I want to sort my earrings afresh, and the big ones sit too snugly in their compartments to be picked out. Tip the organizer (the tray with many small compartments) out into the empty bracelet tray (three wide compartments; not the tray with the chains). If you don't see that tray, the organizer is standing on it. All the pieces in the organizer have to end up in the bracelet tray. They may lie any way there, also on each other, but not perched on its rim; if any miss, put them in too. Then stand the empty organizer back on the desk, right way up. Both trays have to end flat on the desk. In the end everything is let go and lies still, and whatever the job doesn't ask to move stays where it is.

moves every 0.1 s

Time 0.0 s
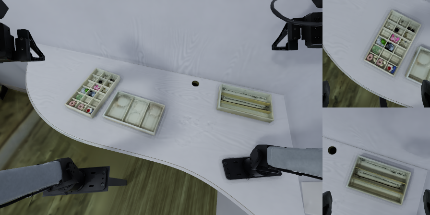C562 R589571338499587550600496507098 L409568319494587549599499515098

L500504502499504503493
L500507504498509507493
L502518509494519513488
L505526513491527518492
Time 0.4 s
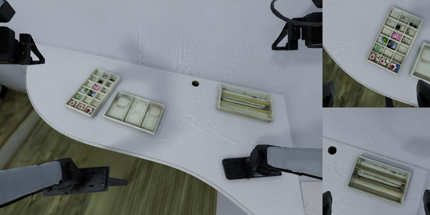C562 R589571338499587550600496507098 L409571320493588546600505505087

L508534516489535522488
L510536516488538524492
L510536515488540525488
L511534515488541525492
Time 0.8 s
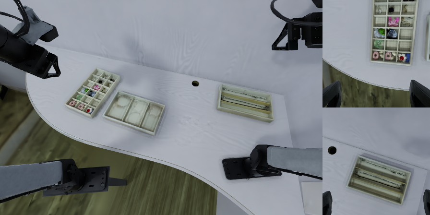C562 R589571338499587550600496507098 L414582325491593536592522466072

L511534514487542524489
L511534513487542524493
L511535511487543523488
L512536510486543523492
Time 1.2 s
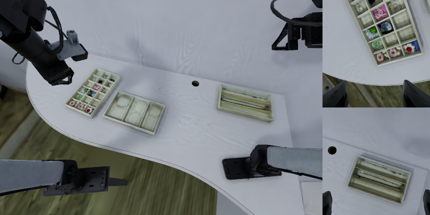C562 R589571338499587550600496507098 L419593330485595528563531429058

L512537509486543522488
L512538509486543522492
L511540507485542521488
L511541507485542521492
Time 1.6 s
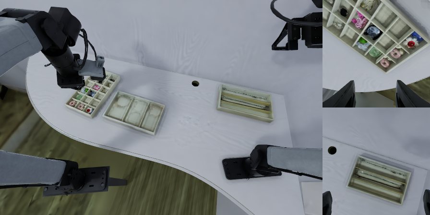C562 R589571338499587550600496507098 L425605333477595521522526406043

L510543506485541521488
L510544504485540520492
L507539502486535517489
L505535501488529515493
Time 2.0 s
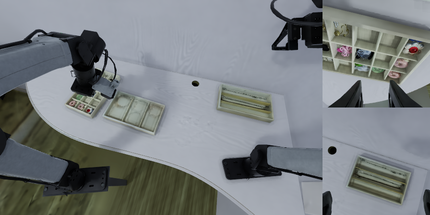C562 R589571338499587550600496507098 L430619335469593517482512402028

L502525499491521511500
L501518496493514508500
L499510496495508505500
L499506496496505504500
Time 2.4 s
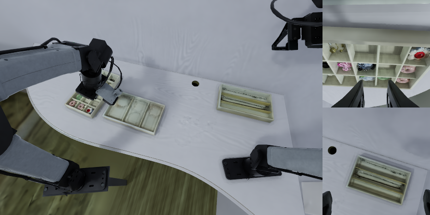C562 R589571338499587550600496507098 L432624336466592518468507405027

L498505495496503503500
L498505494496502503500
L498504493496502503500
L498504493496502502500
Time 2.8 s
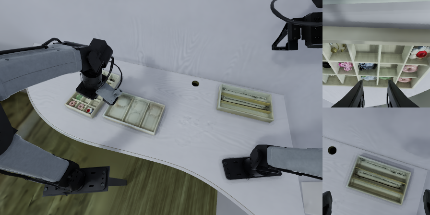C562 R589571338499587550600496507098 L432624337465592518467506406027

L499504493496502502500
L499503494496501501500
L499502496
L499500497
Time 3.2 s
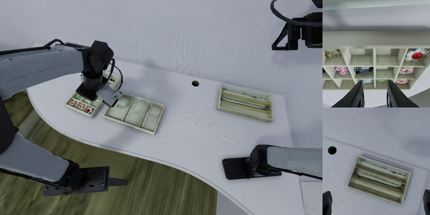C562 R589571338499587550600496507098 L431626335464592516465503406027

hold
hold
hold
L501498502
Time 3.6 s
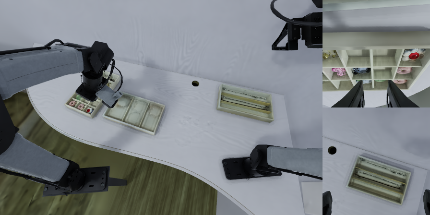C562 R589571338499587550600496507098 L431626335464592515465501406027

L501499502
L501498502
L501499502
L501499502
L501499502
L501506505502500500500
L501513508503501500500
L499521508
L497527506
L495527502
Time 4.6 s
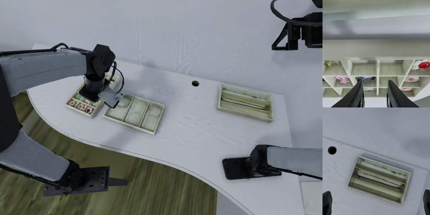C562 R589571338499587550600496507098 L432630336464592516464503407027

L495524502
L494520501500500501500
L493517500
L493513499
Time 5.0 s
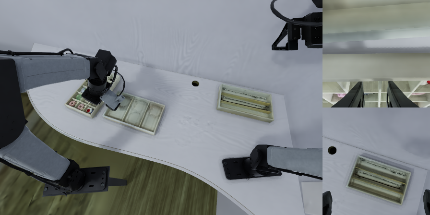C562 R589571338499587550600496507098 L431635337464592517464503407027

L494509498
L495506498
L495506498
L495506497
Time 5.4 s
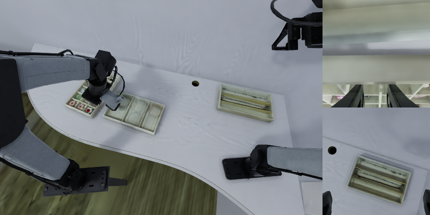C562 R589571338499587550600496507098 L431636337465592517464504407027

L495506497
L496505497
L497503498
L498501499
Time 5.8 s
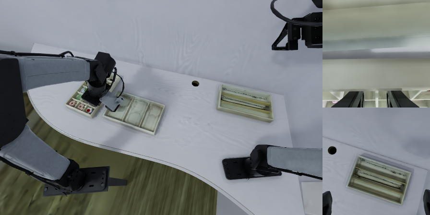C562 R589571338499587550600496507098 L430637336464592516464503407027

hold
hold
hold
hold
L500499500500500500474
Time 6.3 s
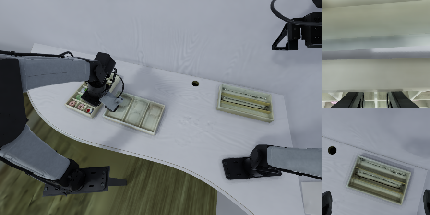C562 R589571338499587550600496507098 L430637336464592516464502407018

L500499500500500500474
L500499500499500500491
hold
L500497499
L500496499
L500491497498499500498
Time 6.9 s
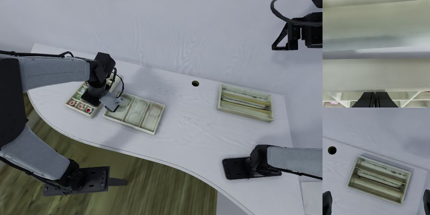C562 R589571338499587550600496507098 L430637336463592516464502407003

L500486496
L500473493497498499498
L500462491497497499498
L513451490497489493498
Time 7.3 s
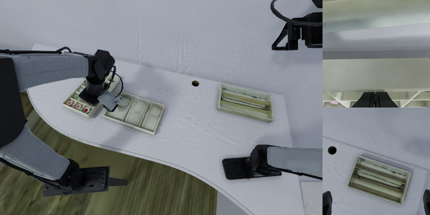C562 R589571338499587550600496507098 L430633334463592510465497406003

L526443491497480487498
L540448493498473481498
L549457491496468478498
L554471487494466476498
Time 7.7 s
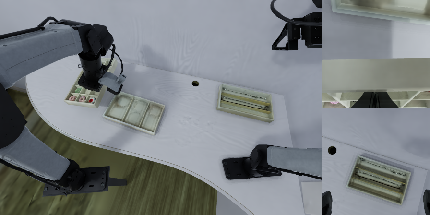C562 R589571338499587550600496507098 L439617337478597506488504401003

L555479487493465474498
L554481489496464473498
L554478494500464473498
L555477499503464472498
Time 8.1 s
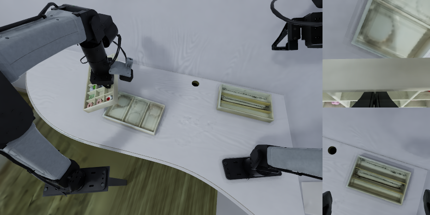C562 R589571338499587550600496507098 L449613336497600501518501402003

L555475503506464472498
L554471507511463471498
L553467509515463471498
L550467508518464472498
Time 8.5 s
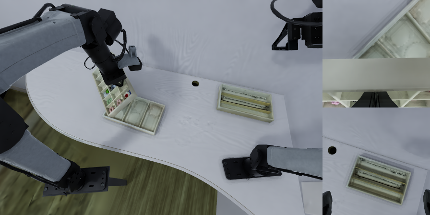C562 R589571338499587550600496507098 L462610334518598511554499416003

L548468510519464473498
L547470514522464474498
L546469517524463474498
L542472517526464476498
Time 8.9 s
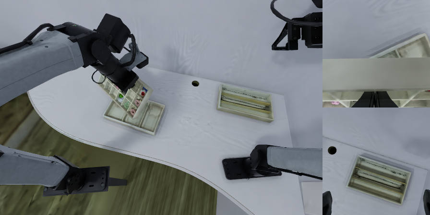C562 R589571338499587550600496507098 L473608331527591532578499437003

L540473517527465477498
L535477515526469480498
L531478514524473482498
L523478514520481485498
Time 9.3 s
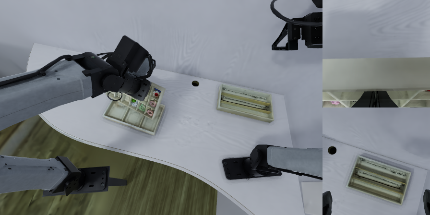C562 R589571338499587550600496507098 L482611329524582551590500457003

L518477513517487488498
L513474513514491490498
L511473512512494491498
L510474510510497492498
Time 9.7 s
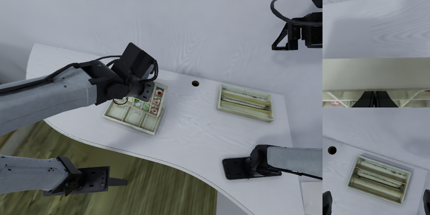C562 R589571338499587550600496507098 L483611329522579558594500465003

L509476509510498492498
L510476508509499493498
L510476508509499493498
L509478507508499493498
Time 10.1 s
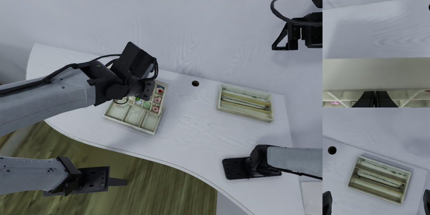C562 R589571338499587550600496507098 L484609330523576561594498466003

L507483506506500495498
L505489505504500497498
L503495503
L502498501
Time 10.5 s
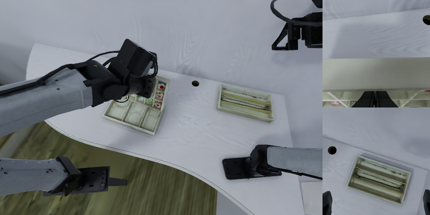C562 R589571338499587550600496507098 L485606331526572564594497466003

hold
hold
L504491506508500496498
L507483511516499491498
L506482509523498488498
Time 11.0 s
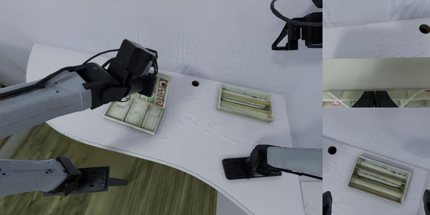C562 R589571338499587550600496507098 L487603333529565570594495466003

L502485504526498487498
L498491499526498488498
L497493498526499489498
L496492496524499489498
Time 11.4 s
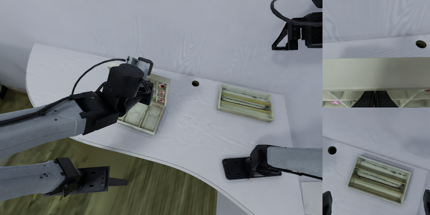C562 R589571338499587550600496507098 L486605331533546582594494466003

L496489494524499489498
L495484492523499489498
L494481491524498488498
L493479490524498487498
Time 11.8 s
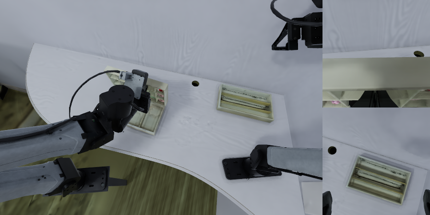C562 R589571338499587550600496507098 L484606327536527589593493465003

L491478488524498487498
L490479486524498486498
L489481485524498487498
L489490483521499490498
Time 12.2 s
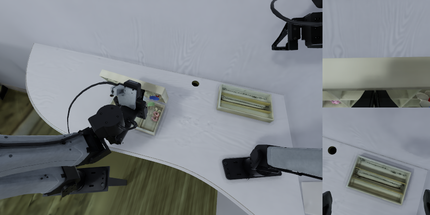C562 R589571338499587550600496507098 L483604323536505593593491464003

L488494482518500493498
L492503485511501498498
L495512489504502503498
L497510493502502504498
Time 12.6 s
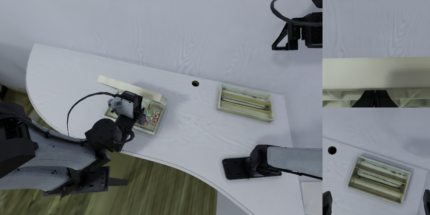C562 R589571338499587550600496507098 L481606320536495593593492464003

L498509495500502504498
L498509496500502504498
L498509496499502504498
L499510496499502504498
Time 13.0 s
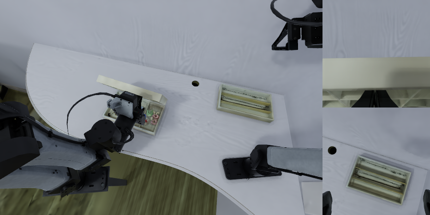C562 R589571338499587550600496507098 L481606320536494593593492464003

L499511496499502505498
L499510496499502504498
L500506497499502503498
L501502498
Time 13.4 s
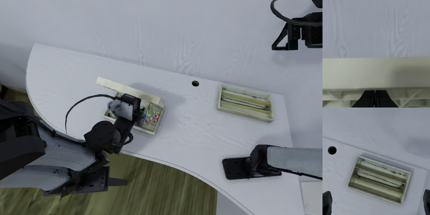C562 R589571338499587550600496507098 L480608319536497593593495464003

L502500499
hold
hold
hold
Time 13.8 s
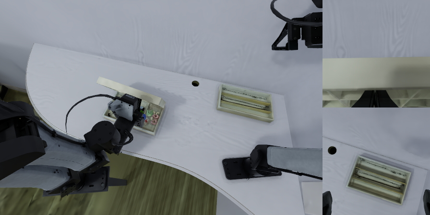C562 R589571338499587550600496507098 L480608319537497593593495463003

hold
hold
hold
L500502500499500503498
L500504500497500505498
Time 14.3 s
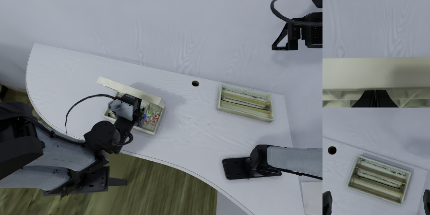C562 R589571338499587550600496507098 L480608319538497593593496462003

L499504503495500510498
L499504506493501514498
L497502511490501519498
L495502515488500522498
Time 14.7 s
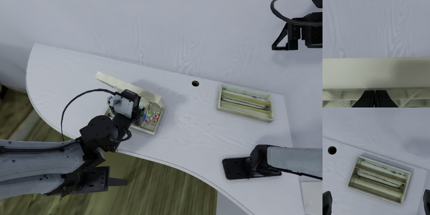C562 R589571338499587550600496507098 L479604320539503592592501461003

L490504517486500527498
L487508517483501530498
L482510517480502534498
L479507516479503535498
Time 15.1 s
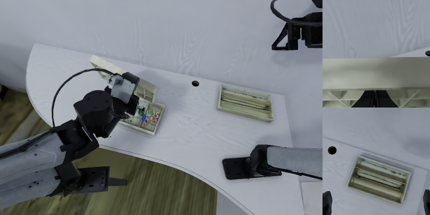C562 R589571338499587550600496507098 L475598326535521591590517461003

L474507515477504537498
L469508514475505538498
L462511512473506539498
L458515510470507540498
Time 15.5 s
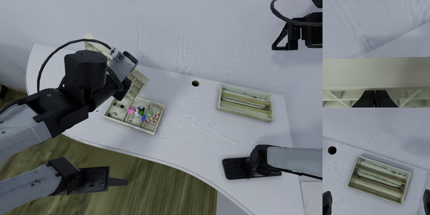C562 R589571338499587550600496507098 L466593334526549583581537453003

L453521506468508540498
L450523503466509540498
L446527499465509538498
L444529495464510537498
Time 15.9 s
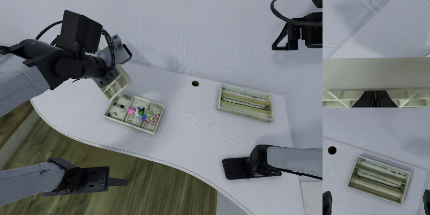C562 R589571338499587550600496507098 L453595339507577563562546437003

L441533491463510535498
L439534488462510533498
L436537485462510531498
L434537483462509530498
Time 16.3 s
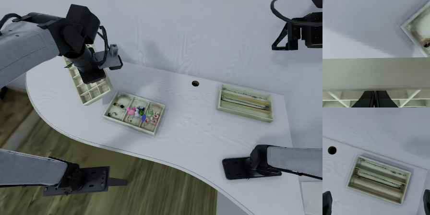C562 R589571338499587550600496507098 L437605341487593534544536418003

L435540481462509528498
L437542481462509526498
L445549481466508521498
L451554483470506518498
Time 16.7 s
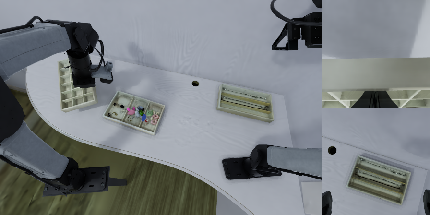C562 R589571338499587550600496507098 L422620339470595505532515406003

L466551484480504512498
L478549486487502508498
L487534487491500506498
L489521491494499505498
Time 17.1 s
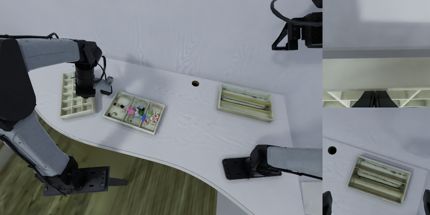C562 R589571338499587550600496507098 L418634337466594495528506404003

L490512492494499505498
L489509489493499505498
L491508488493499504498
L491508488493498504498
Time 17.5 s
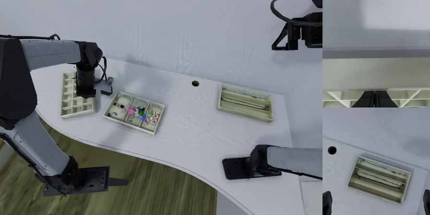C562 R589571338499587550600496507098 L417635338464593497527507404003

L492508488493498504498
L492508488493498503498
L492508488493498503523
L493507488494498503523
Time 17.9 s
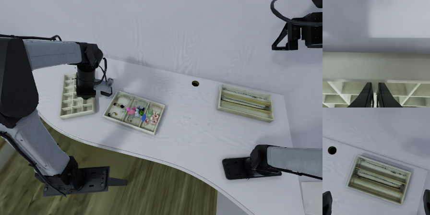C562 R589571338499587550600496507098 L416636337463593495527505404016

L495504490495498502517
L496501492496499501500
L498499494497499501500
L498498495
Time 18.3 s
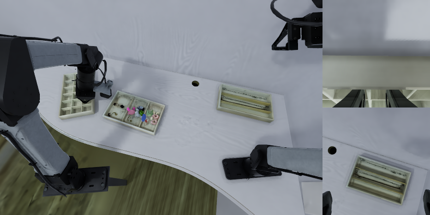C562 R589571338499587550600496507098 L416637336462592491528503404025

L499499497
hold
hold
hold
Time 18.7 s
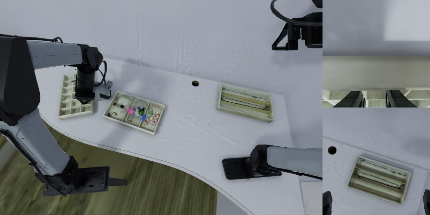C562 R589571338499587550600496507098 L415637334461592490529501404025

L500498502
L500499502
L500499502
L500499502
L500499502
L500499502
L501499502
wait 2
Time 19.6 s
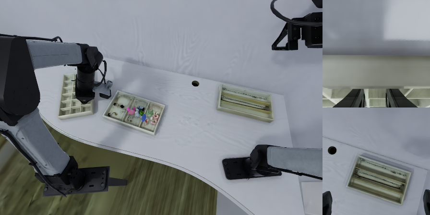C562 R589571338499587550600496507098 L415637335461592490529502404025

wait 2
L502499500501501496500
L504499501501501492500
L504495500501501490500
L505491500502501489500
L508481501502500490500
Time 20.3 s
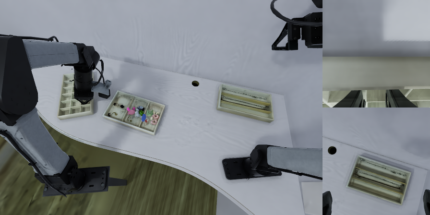C562 R589571338499587550600496507098 L415638334467594489530499405025

L510472500502500491500
L518460501505495491500
L524452498508491491500
L535443497513483489500
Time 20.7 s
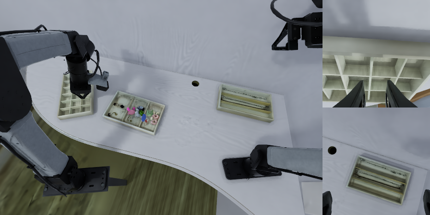C562 R589571338499587550600496507098 L417627336473596493536503407025

L544436496516477488500
L552434493517474485519
L553435490517472482519
L551437484515471479528
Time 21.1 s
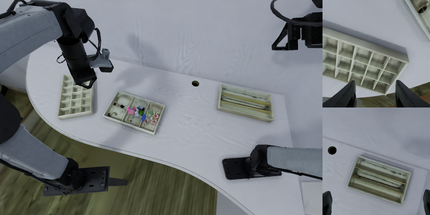C562 R589571338499587550600496507098 L429609337482598506553514417043

L550438480513472477519
L549437477511474474529
L548437475510476472519
L541443476508480474528
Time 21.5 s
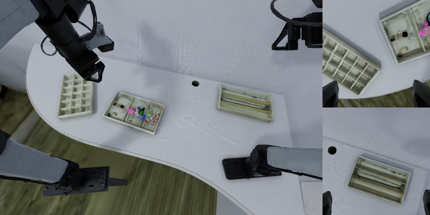C562 R589571338499587550600496507098 L441590331500598518575512435080

L536450478506484477519
L527464484504490483510
L521474489504495487500
L514485493503498491500
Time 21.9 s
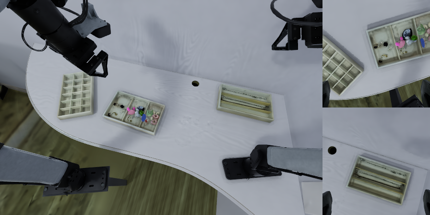C562 R589571338499587550600496507098 L448579326512597523585502447098

L511489496503500493500
L510490498504501495500
L509490499504501495500
L509490500504502495500
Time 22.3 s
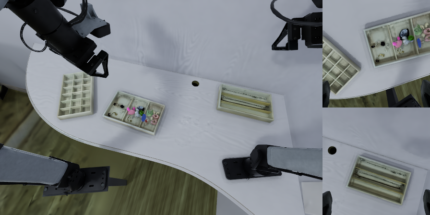C562 R589571338499587550600496507098 L448578325514597522585500448098

L509490500505502495500
L508491500504502496500
L506494501504501497500
L503497503
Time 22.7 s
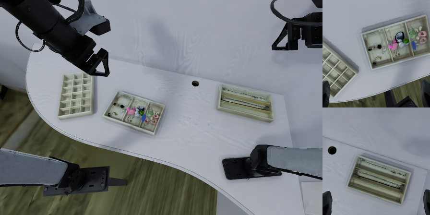C562 R589571338499587550600496507098 L450576324517595525585498447098

L501500504
L500502503
L500502501
L499502500
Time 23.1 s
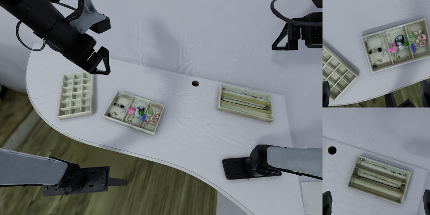C562 R589571338499587550600496507098 L451576325518595527585499447098

L499503500
L499503499
L499503499
L499502499
hold
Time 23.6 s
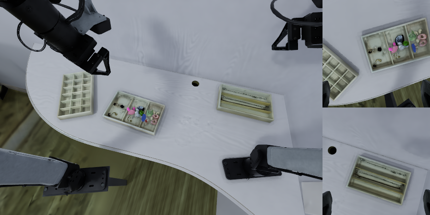C562 R589571338499587550600496507098 L451576325518595526585498447098

hold
hold
hold
hold
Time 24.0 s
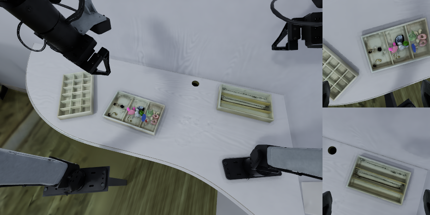C562 R589571338499587550600496507098 L451576325518595526585498447098

hold
hold
hold
hold
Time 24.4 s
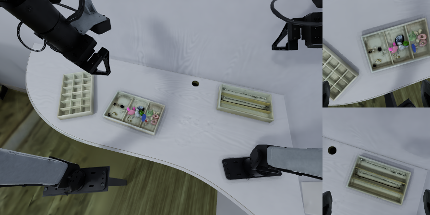C562 R589571338499587550600496507098 L451576325518595526585498447098

hold
hold
hold
hold
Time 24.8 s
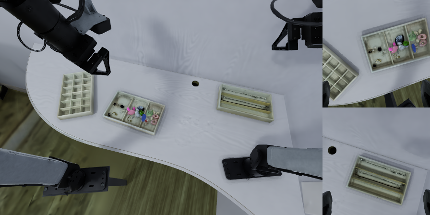C562 R589571338499587550600496507098 L451576325518595526585498447098

done
